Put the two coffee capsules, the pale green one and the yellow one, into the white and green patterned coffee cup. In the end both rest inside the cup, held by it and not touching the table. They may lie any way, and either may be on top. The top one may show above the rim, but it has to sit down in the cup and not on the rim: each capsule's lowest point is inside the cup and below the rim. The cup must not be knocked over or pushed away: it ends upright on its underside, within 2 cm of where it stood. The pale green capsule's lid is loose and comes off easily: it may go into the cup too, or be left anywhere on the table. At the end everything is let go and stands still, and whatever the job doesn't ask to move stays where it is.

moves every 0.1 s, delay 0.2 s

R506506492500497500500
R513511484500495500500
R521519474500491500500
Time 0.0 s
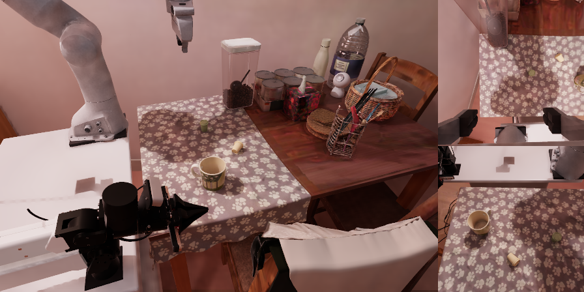C539 R465573487498600499530499405078e358484453

R527526466499489501500
R528531464499489501500
R529533463498488502495
R529533463498488502495
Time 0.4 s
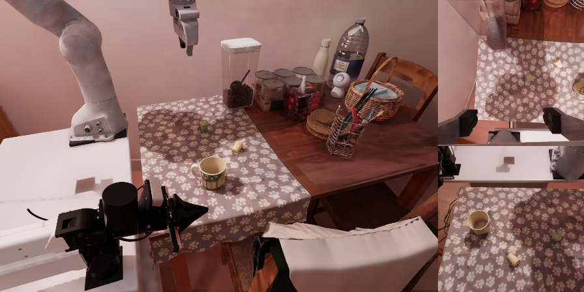C539 R471576480500600501538501407078e362482453

R531532463498487502500
R525524472498490502500
R526523472497490502500
R528524470497489502500
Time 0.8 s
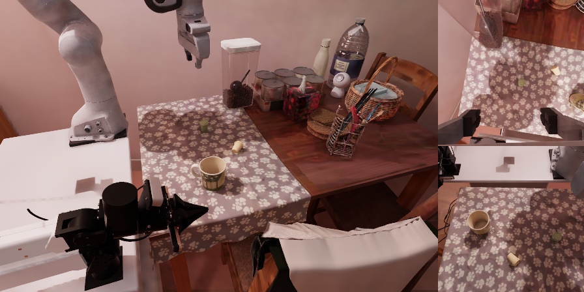C539 R477583472500600501546501411072e370480454

R531527465497488501500
R525523471497491502500
R525525469497491502496
R527527468497489502500
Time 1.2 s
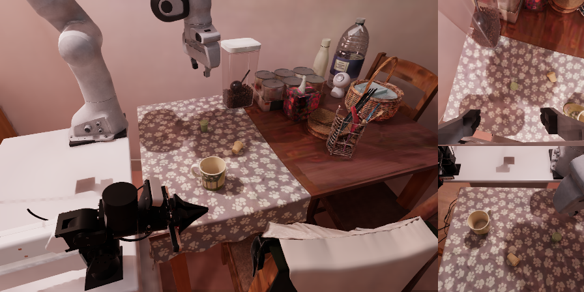C539 R483588465501600502554501416072e380478455

R530529464497487501500
R524525471498490502505
R525527471498491502500
R526529471499490502500
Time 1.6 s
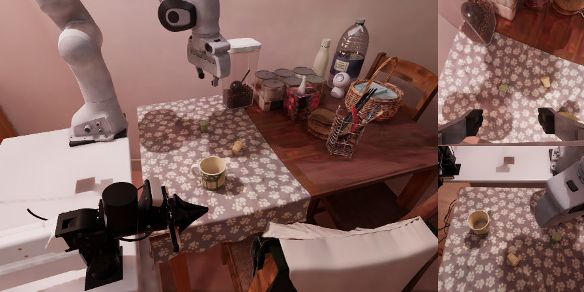C539 R490595456501600500563500422066e391478457

R529531468500489501500
R523526474500492502500
R524529473499492502500
R526531473500491502500
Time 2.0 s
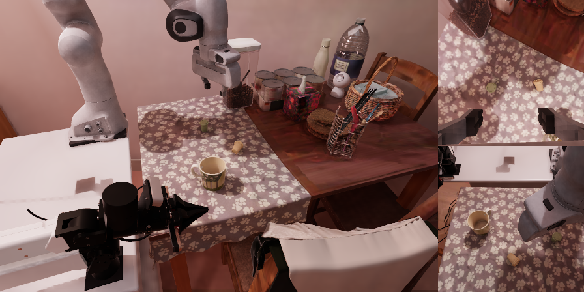C539 R496600449501600500569499428066e401478458

R529534470500489501500
R523529475500492501500
R523532473500492501496
R524534474500491501500
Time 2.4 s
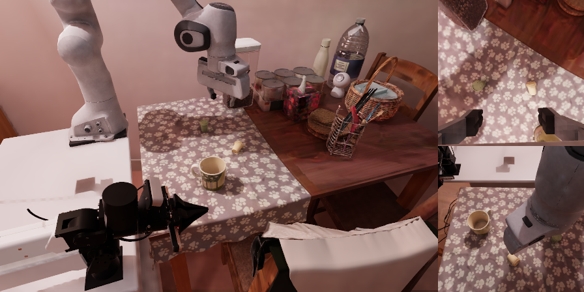C539 R502606442501600500576499435066e412481460

R527538471500489501500
R521531478500492501500
R521535480500492501500
R520536483501491501500
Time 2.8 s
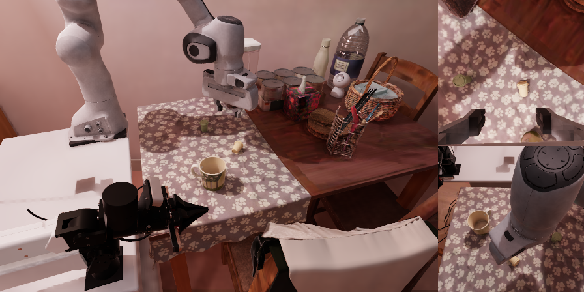C539 R508614434501600499582499442061e423486461

R519536485501491501500
R515530487501493501500
R512529491501495500500
R510527494501495500500
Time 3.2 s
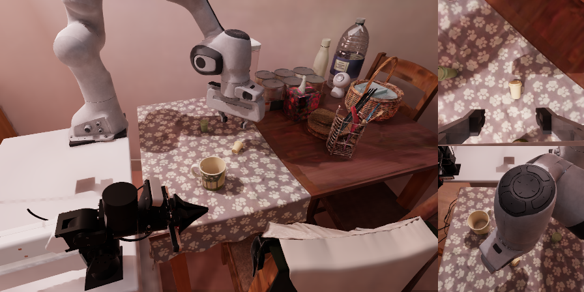C539 R511621429500600499586500449061e432490460

R508525496502495500500
R507523497502496500500
R506521497502497500500
R506517497
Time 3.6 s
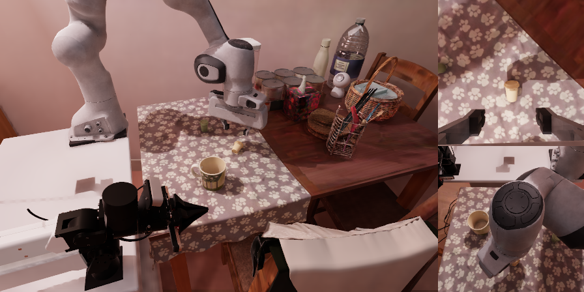C539 R513626428500600499588500452061e436493459

R505516498
R505516498
R504517499
R504518499
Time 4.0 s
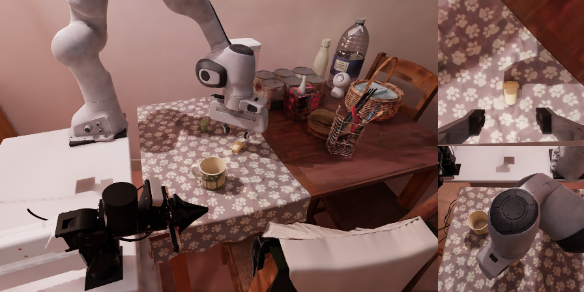C539 R513629427499600499589500454061e439495459

R503516499
R504513499
R504510498
R504509498
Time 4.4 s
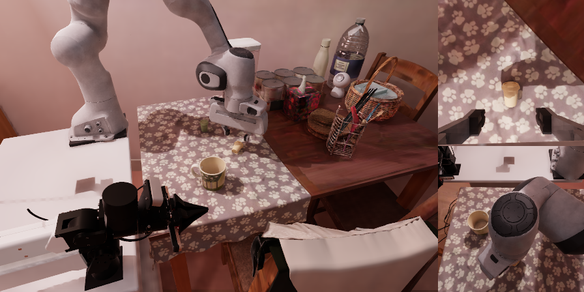C539 R513631428499600499589500454061e440496458

R504508499
R503509499
R503508499
R502506499
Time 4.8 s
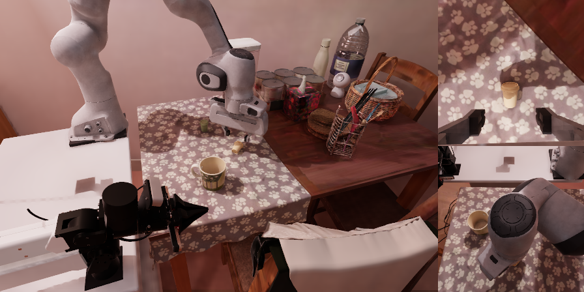C539 R514632428499600500589500454061e441497458

R501504499
hold
hold
R500497501
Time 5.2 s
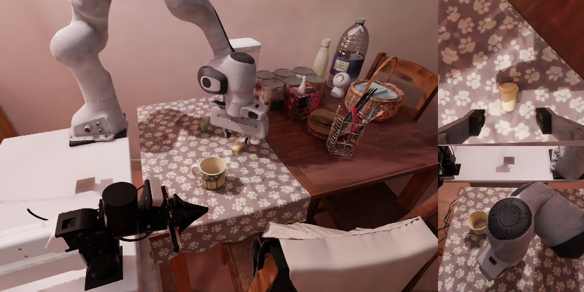C539 R514634427499600501589501454061e442498458

R500497501
R499498501
R499498501
R499498501
R499498501
R499498501
R499498501
R498506501
R497513502
R497514502
R497519500499501500500
R496521499
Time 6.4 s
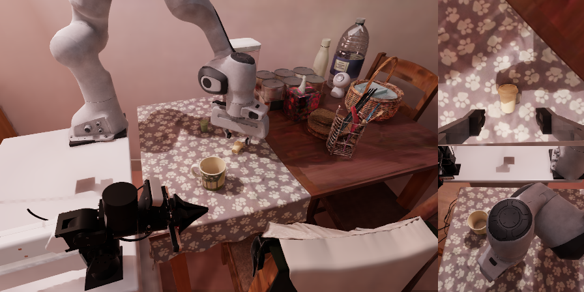C539 R515635428500600501589501454061e443499458

R497521499499502500500
R497520499
R498515498
R499513498
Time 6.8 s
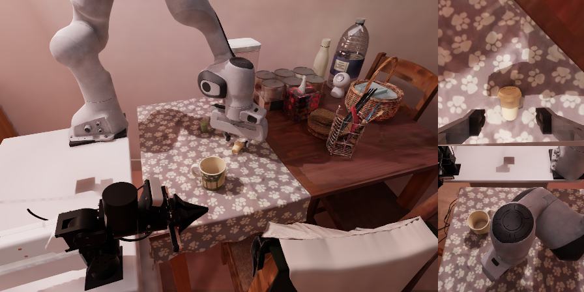C539 R514639428500600501588500453061e445501458

R500513498
R500514498
R500514499
R500514498
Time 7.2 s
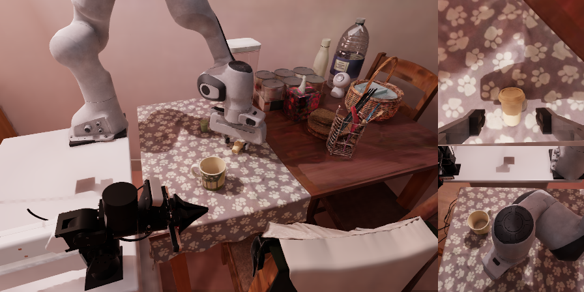C539 R513641428500600501588500453061e446502457

R501511498500500500495
R502509498500500500495
R502507497500500500494
R503506497500500500494
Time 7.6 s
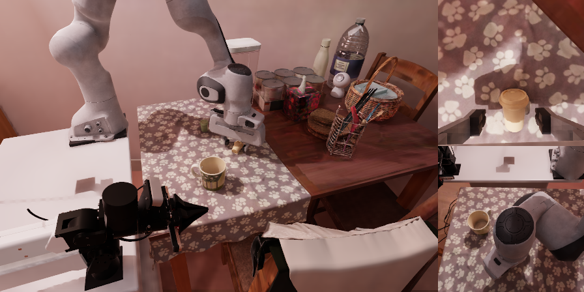C539 R513643429500600501588501453055e447503457

R503506497500500500494
R503506497500500500494
R502506498500500500494
R502505498499500500494
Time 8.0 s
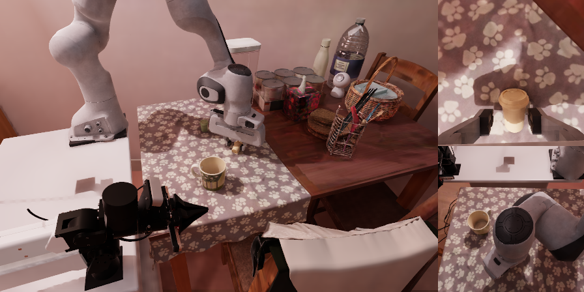C539 R513643429500600501588501452045e448504457

R501503499499500500494
R501501500500500500494
R500499500500500500494
R499499501500500500494
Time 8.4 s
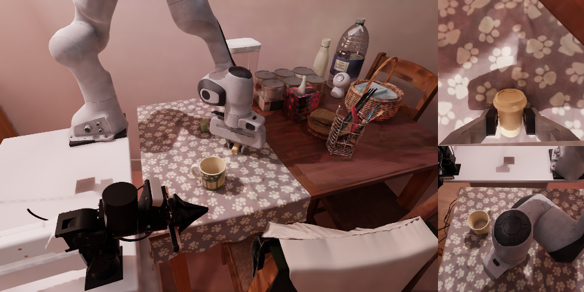C539 R513645428500600501588501452029e448505456

R499499501500500500495
R499499501500500500495
R499499501500500500507
hold
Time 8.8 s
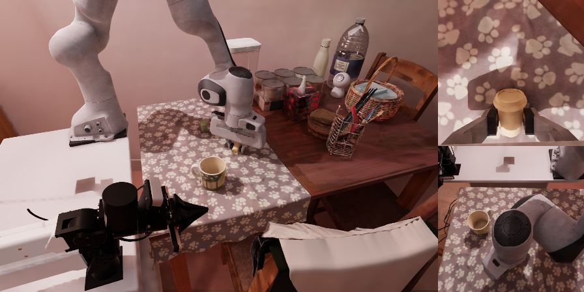C539 R514645428500600500588501452027e449505456

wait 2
R499492501
R499484501
R499469500499503501500
R498453500498507502500
R493439495496514505500
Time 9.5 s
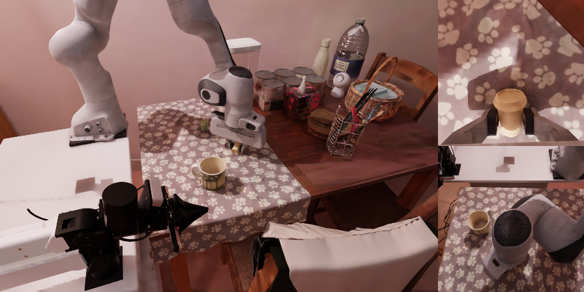C539 R514644428500600500588500452027e447503457

R489430491494519508500
R480433481493522510500
R473440472492524510500
R469456464492523510500
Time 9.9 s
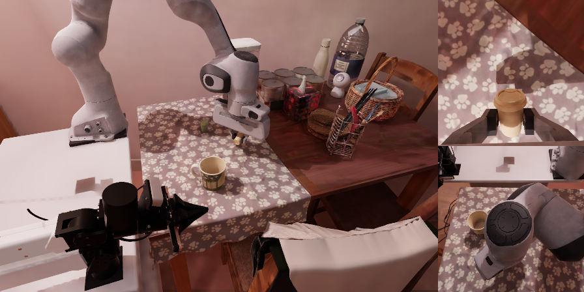C539 R515631425496600498581502442027e442498460

R466469459492522509500
R470480465493518508500
R471486465493518508500
R471489465493519509500
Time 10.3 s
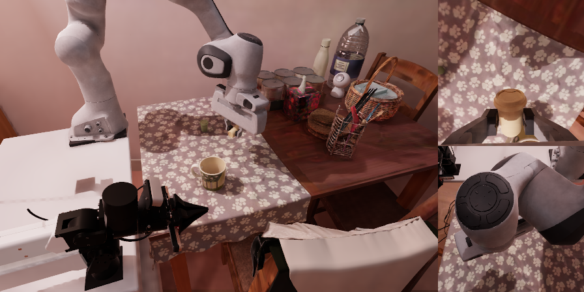C539 R509618415487599494566504425027e435492460

R475489468493517508500
R476490465492517509500
R477491464492517509500
R478493464492516509500
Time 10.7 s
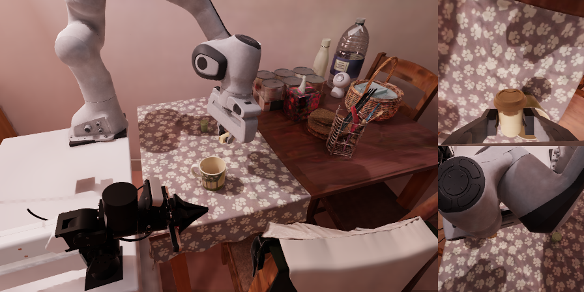C539 R501616404480598493550504414027e434492458

R484496471493512507500
R487500474494510507500
R488503476494509507500
R488504477494509507500
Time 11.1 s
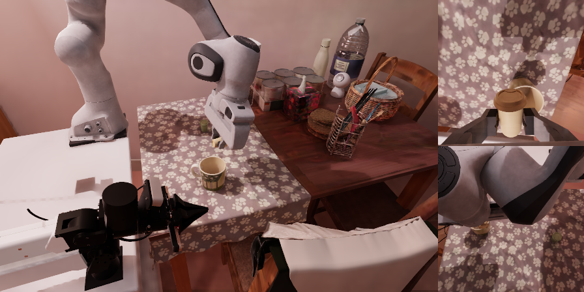C539 R496615397475597493539504408027e434492457

R489504478494508507500
R490503480494507507500
R492501484495506506500
R493502487495505505500
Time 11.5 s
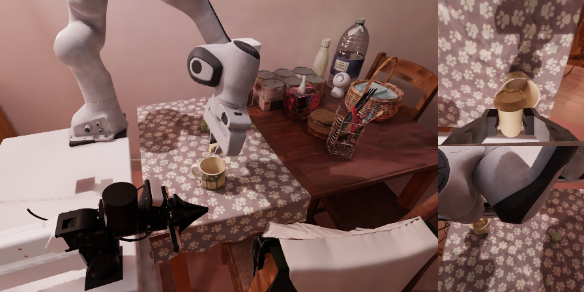C539 R494616393472596493534503406027e436493456

R494503488496504505500
R494505489496503504500
R494506488496503504500
R495505490496503504500
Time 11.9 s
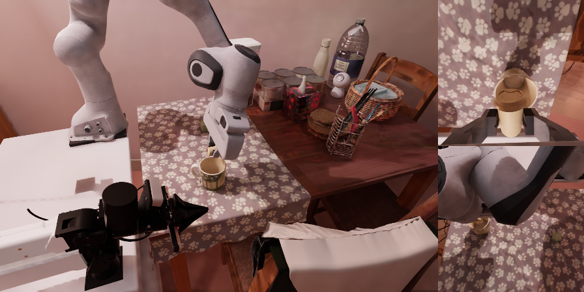C539 R493618391470595493531502405027e438495456

R497503491497502503500
R498501492497502503500
R498500492497502502500
R498499493497502502500
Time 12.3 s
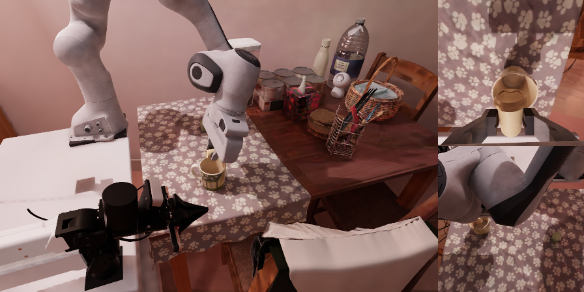C539 R492619390469595492531502405027e439495455

R498499493497502502500
R498499494497502502500
R498499495497501502500
R498499497
R499499499
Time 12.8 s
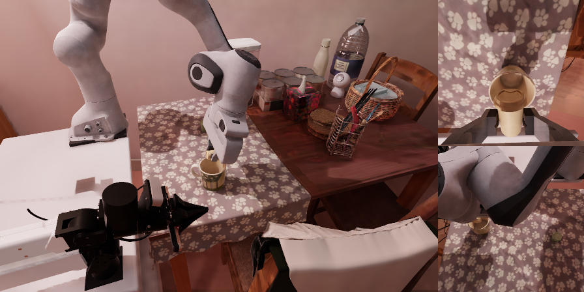C539 R492619389469595491529501404027e439496455

hold
hold
hold
R499508500
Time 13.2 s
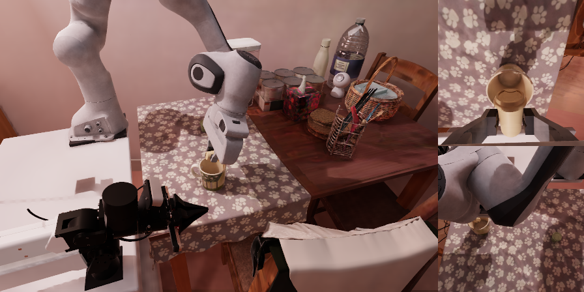C539 R492619388468594490529500404027e439496455

R499515500
R500516500
R501519500
R503520501
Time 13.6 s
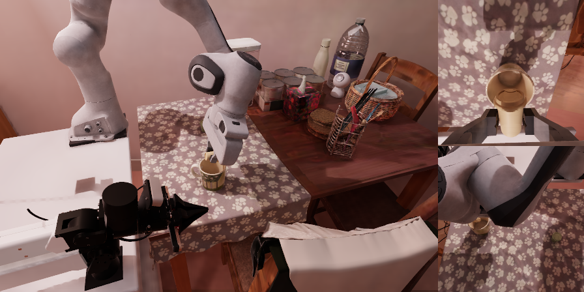C539 R491620388466594490529500404027e440497455

R504519501
R505518501501501497500
R505513501502501497500
R505512502502502497500
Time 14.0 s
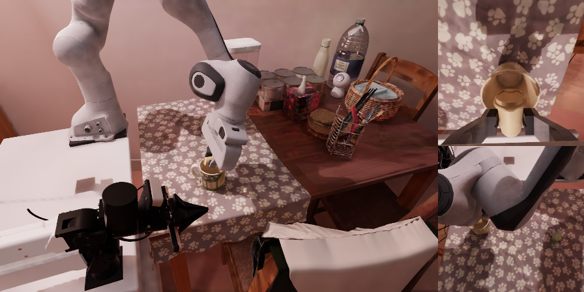C539 R491626388465593488530499405027e443499455

R506511502502502496500
R506513503502502496500
R506511503502502496500
R505511503502502496500
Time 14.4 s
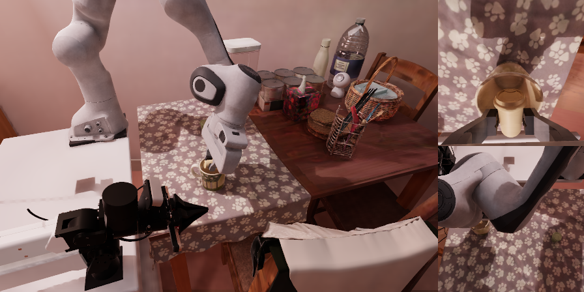C539 R490627388464593488530499405027e444501455

R506510503502502496500
R506508503502502496500
R506507503502502496500
R506505503502502496500
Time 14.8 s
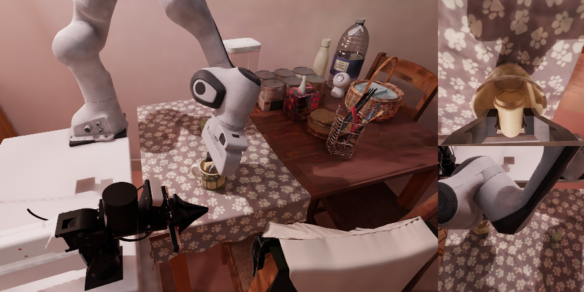C539 R490629388464592488530499405027e446502455

R506505503503502495500
R505505503503502495500
R505505503503502496500
R504504502502501497500
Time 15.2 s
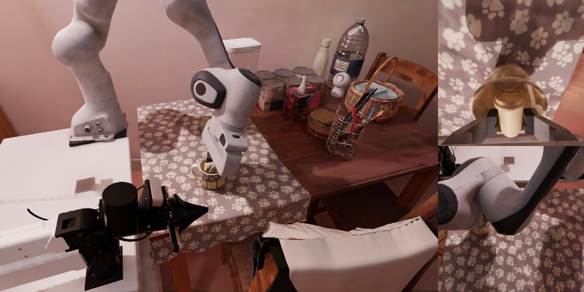C539 R491630388464593488530499405027e446502454

R502502501
hold
hold
hold
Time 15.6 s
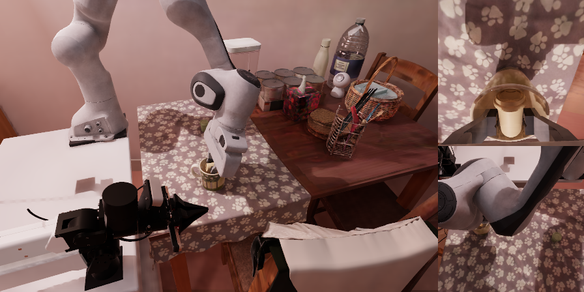C539 R492631388467594490528500404027e446502454

hold
R500500500500500500514
R500500500500500500506
hold
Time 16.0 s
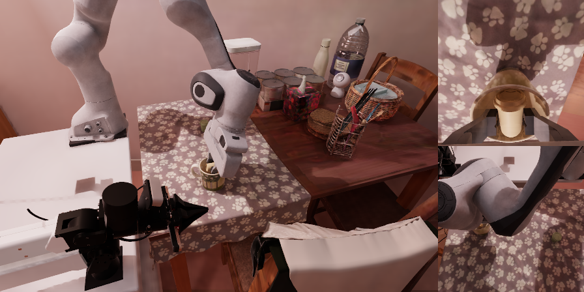C539 R492631388467594490529500404029e446502454

hold
hold
hold
hold
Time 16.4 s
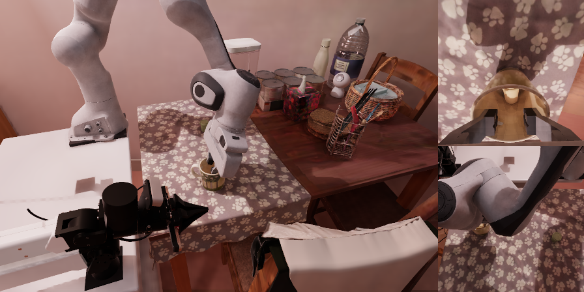C539 R492631388467594490529500404031e446502454

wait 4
R504489502
R507478503
R507471516500500499500
R504465530501500498500
R500466537501500497500
R492471546501501496500
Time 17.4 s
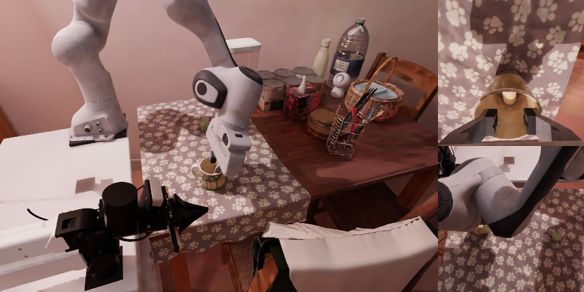C539 R495628389468594490529500404031e445501454

R484478551501502496500
R479484555501502496500
R478488556501501495509
R478489557501501494509
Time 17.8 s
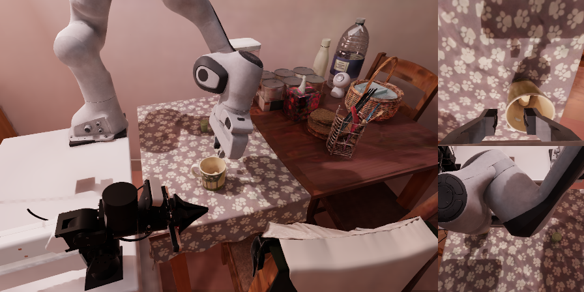C539 R497623400472596493530501404031e439496458

R478490557501501493505
R479490557501501493506
R479490558501501493506
R479490558501501493505
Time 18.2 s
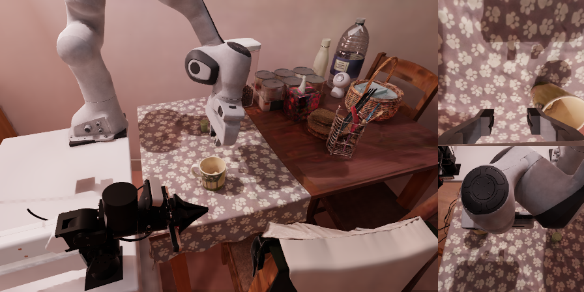C539 R494623416479598494529501404040e432490461

R479490558501500493508
R479490558501500493508
R479490557501500493505
R480492557502500493506
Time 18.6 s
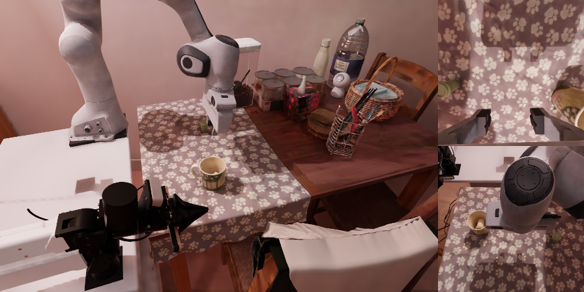C539 R492622429484599496529500404049e426487462

R480493557502500493506
R480495556502500494505
R480500553502500494500
R481504549502500494500
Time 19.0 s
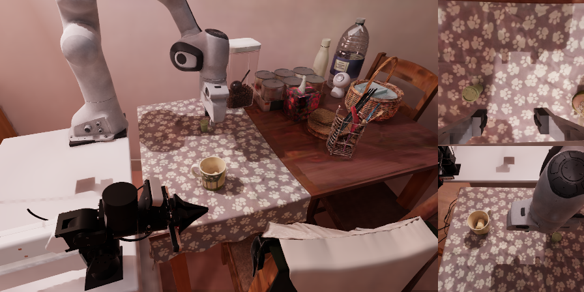C539 R489622444491600497529500404056e420484464

R482506543502501495500
R484504532502502496500
R486506523502502497500
R488509517502502497500
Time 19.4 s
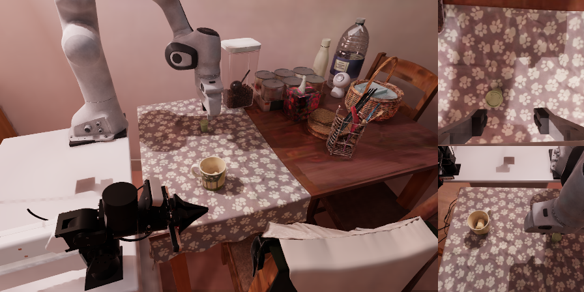C539 R486625457497600498530499405056e418483466

R490511514
R490513512
R491514509
R492514506
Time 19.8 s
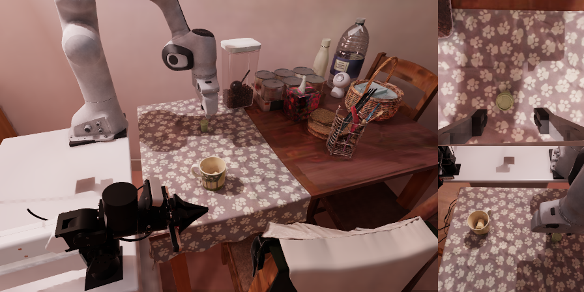C539 R485626461500600500528500404056e419484468

R493514503
R494513502
R495512501
R496508501
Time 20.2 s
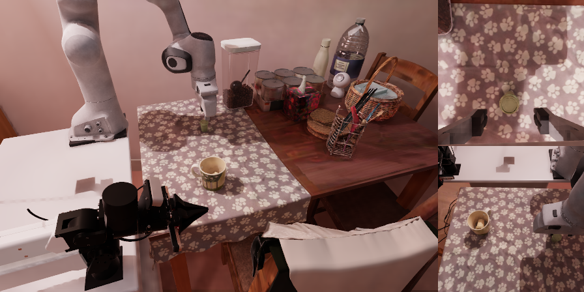C539 R484629462500600500528500404056e422485469

R497506501
R498503502
R498502502
R498502502
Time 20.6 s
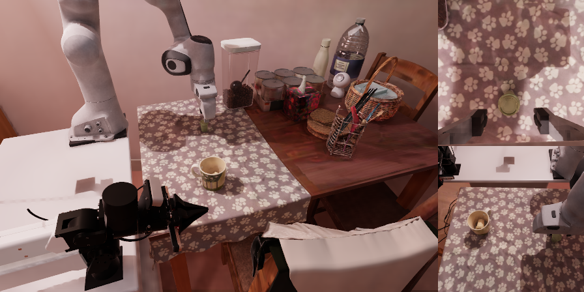C539 R484631462500600500528500404056e424486470

R498502502
R498502502
R499502501
hold
hold
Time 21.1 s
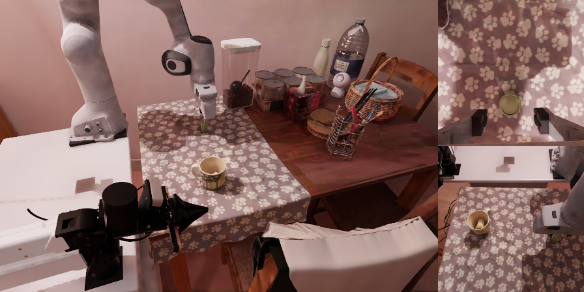C539 R484632462500600500529500404056e424486470

hold
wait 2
R500508500
R500516500
R500516500
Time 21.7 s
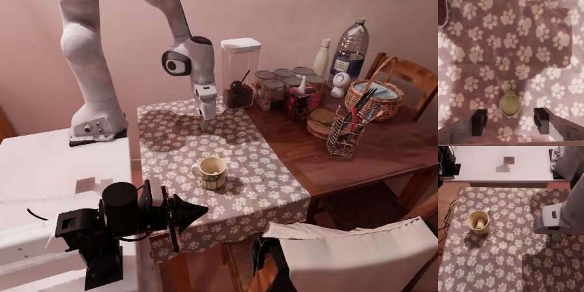C539 R483632463500600500529500404056e425487470

R500520499
R502519500
R504518500
R504516500
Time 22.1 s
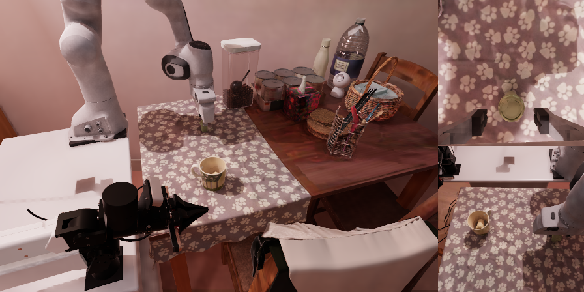C539 R482637463500600500529500404056e429489471

R505513500
R505511500
R505510500
R504508500
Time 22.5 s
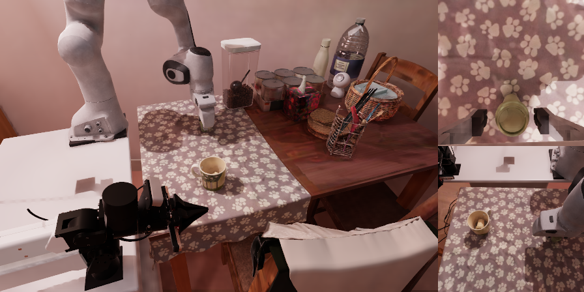C539 R482641463499600500529500404056e433492471

R504507500
R504506500
R504504500
R504503500
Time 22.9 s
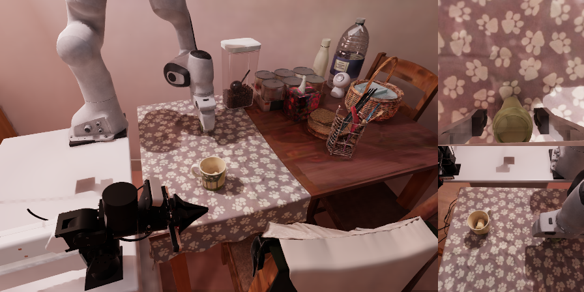C539 R482644463499600500529500404056e436494470

R504501500500500499495
R504500500500500499495
R504500500500500499494
R504500499500500499494
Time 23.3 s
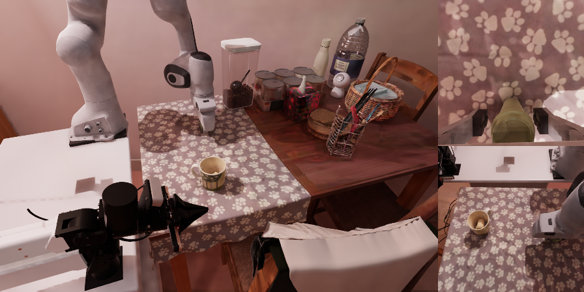C539 R482645463499600500529500404050e437494470

R503500499500500499494
R502500499500500500494
R501500500500500500494
R500500500500500500494
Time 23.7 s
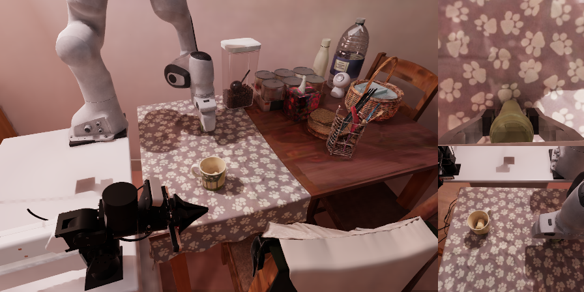C539 R483645462500600500529500404040e437494470

R500500500500500500494
R500500500500500500494
R500500500500500500494
R500500500500500500495
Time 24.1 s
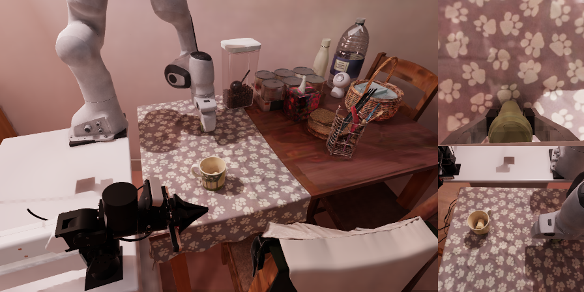C539 R483645462500600500529500404029e437494470

R500500500500500500495
R500500500500500500507
hold
hold
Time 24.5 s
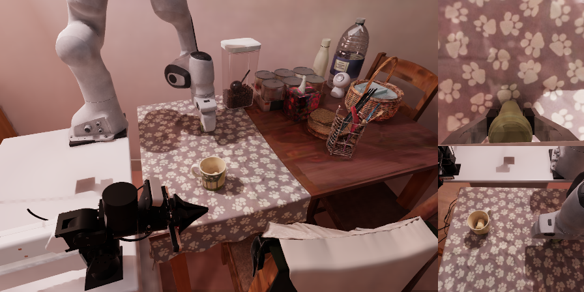C539 R483645462500600500529500404028e437494470

hold
R500493500
R500486500
R500471500
R499456500
R499437496
R497423492
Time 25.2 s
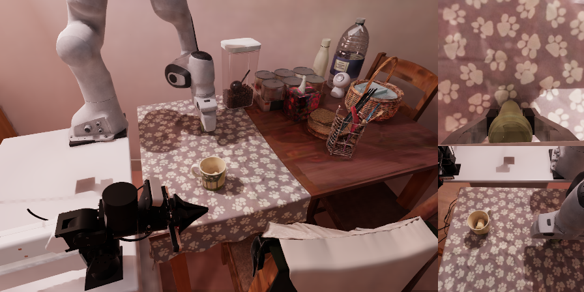C539 R484643461500600499529499404028e435493470

R493425476
R489433462503502500500
R487453456504502501500
R488471455503502501500
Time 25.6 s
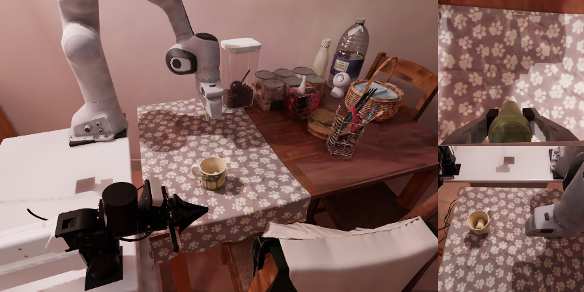C539 R489624453501600498530498405028e421485467

R490484457
R492492471
R495494471
R498494467
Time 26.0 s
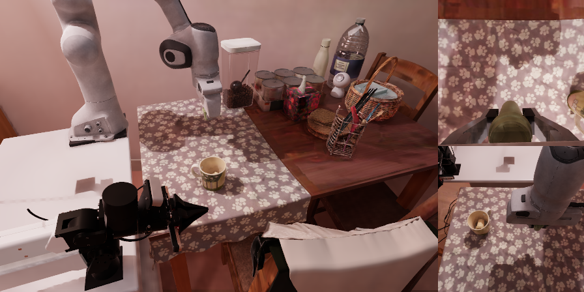C539 R488617440502600500527499404028e413481460

R500495460
R500497467
R501499465
R501501464
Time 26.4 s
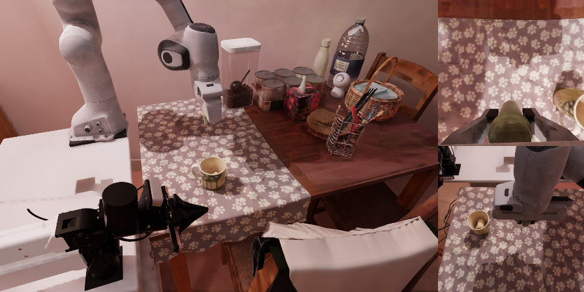C539 R489615430502600500529499404028e413481458

R502501458
R501501467500500503500
R502501465500500503500
R503501464
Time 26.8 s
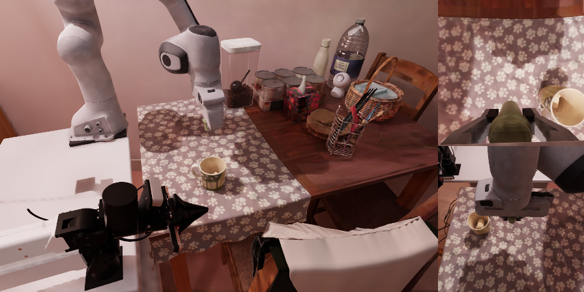C539 R490614418503600500529499404028e415482457

R503500459
R504501453501501503500
R504503451501501503500
R504504459
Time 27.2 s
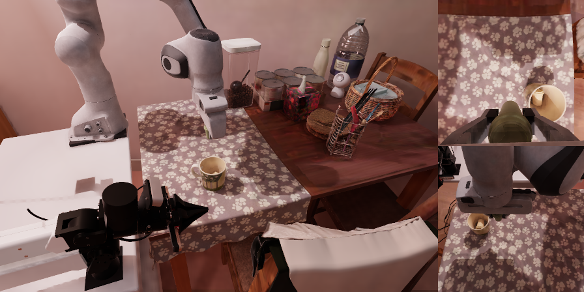C539 R492614407502600499529499404028e420484455

R504511464
R505517470
R504516479
R502520487
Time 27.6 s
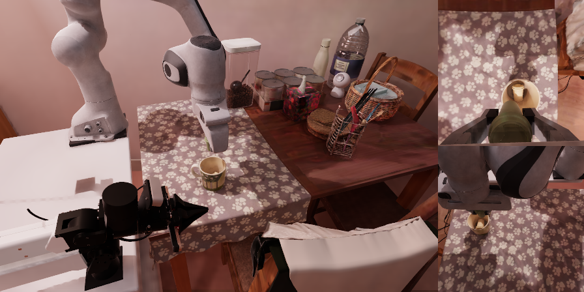C539 R493615393502600499529498404028e426487452

R502521495
R501520499
R501514500
R501511499
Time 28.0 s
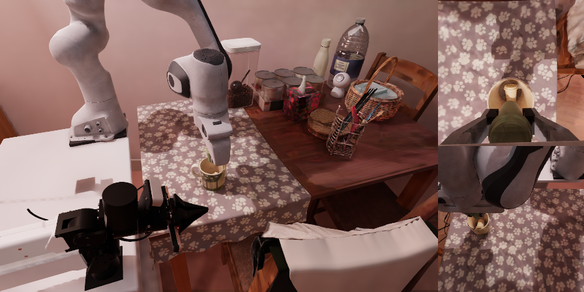C539 R493622389500600500529500404028e433492450

R501509499
R501508499
R501506499
R501507499
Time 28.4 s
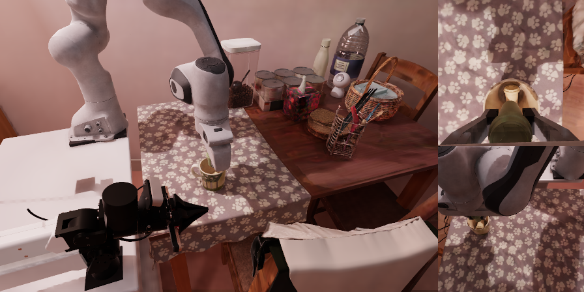C539 R493626389500600500529500404028e436494450

R501507499
R501506499
R500505499
R500503499
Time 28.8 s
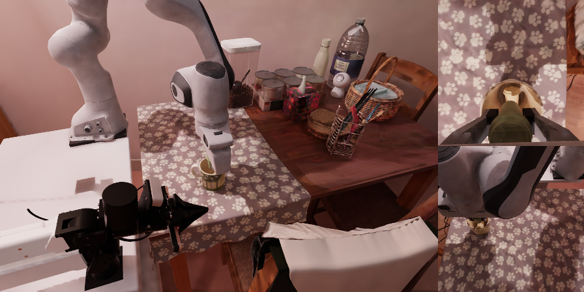C539 R493628389500600500529500404028e437495449

hold
hold
R501498499
R501498499
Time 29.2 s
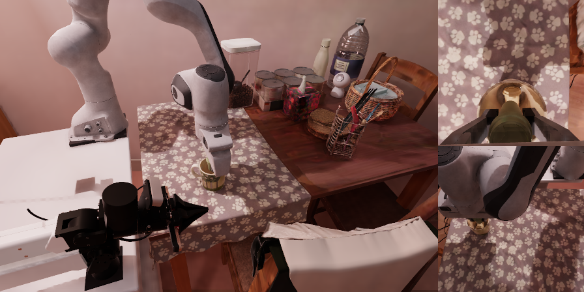C539 R493629389499600500529500404028e438496449

R501498499
hold
hold
hold
hold
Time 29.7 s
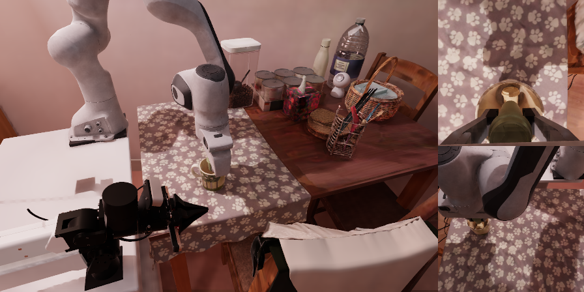C539 R493629388500600500529500404028e438496449

R500499501500500500514
R500499501500500500512
R500499501500500500508
hold
hold
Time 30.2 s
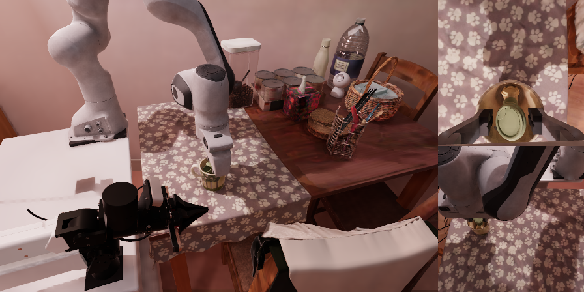C539 R493629389500600500529500404041e438496449

hold
hold
hold
R500492501
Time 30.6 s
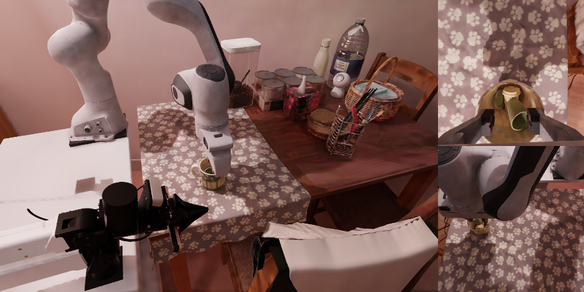C539 R493629389500600500529500404038e438496449

R500484501
R499471501
R498459501
R496454502
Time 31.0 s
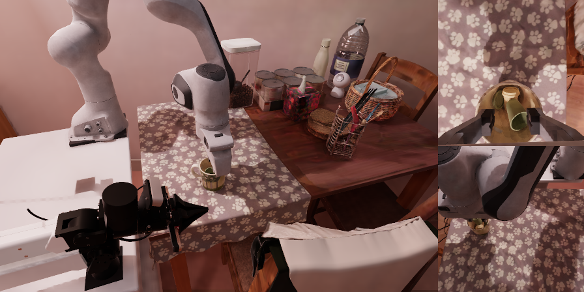C539 R494628388500600500529500404038e437495449

R495454504
R494462506501501501540
R492471506500501502540
R491483506500501502526
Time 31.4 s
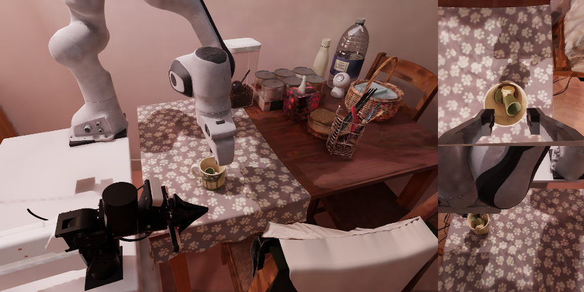C539 R496617387502600500530500404045e431491450

R490491506499501503500
R489496506499501503500
R489497506499501503500
R490497506499501503500
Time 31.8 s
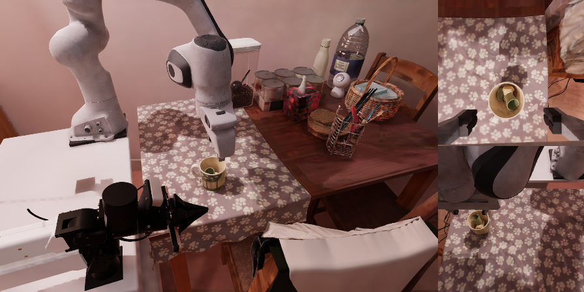C539 R496612387503600501530500404078e427489450

R490496505499501503500
R492496505
R494496504
R497497503
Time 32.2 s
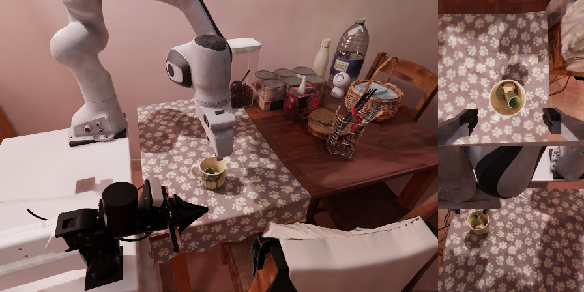C539 R495612388501600500529500404077e427488451

R498499501
R500500499
hold
R501501499
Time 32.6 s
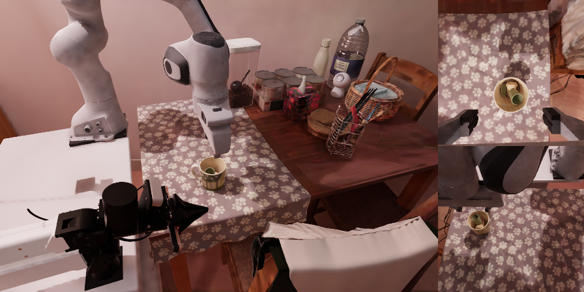C539 R493611389500600500529500404077e425487451

R501501499
R501501499
R501501499
R501501499
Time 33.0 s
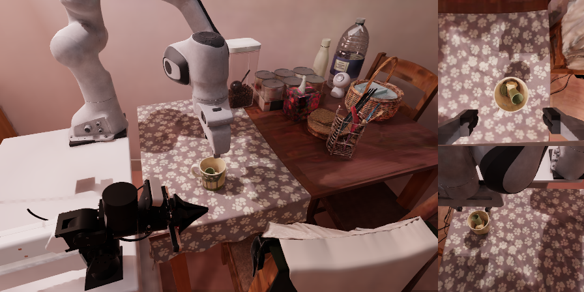C539 R493611389500600500529500404077e425487451

R501501499
R501501499
R501501499
R501501499
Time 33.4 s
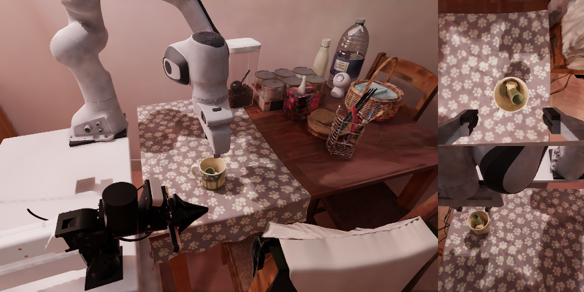C539 R493611389500600500529500404077e425487451

R501501499
R501501499
R501501499
R501501499
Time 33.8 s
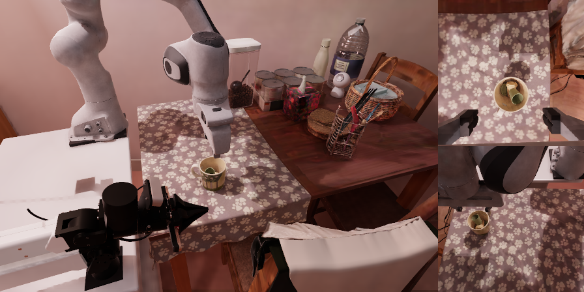C539 R493611389500600500529500404077e425487451

R501501499
R501501499
R501501499
R501501499
done
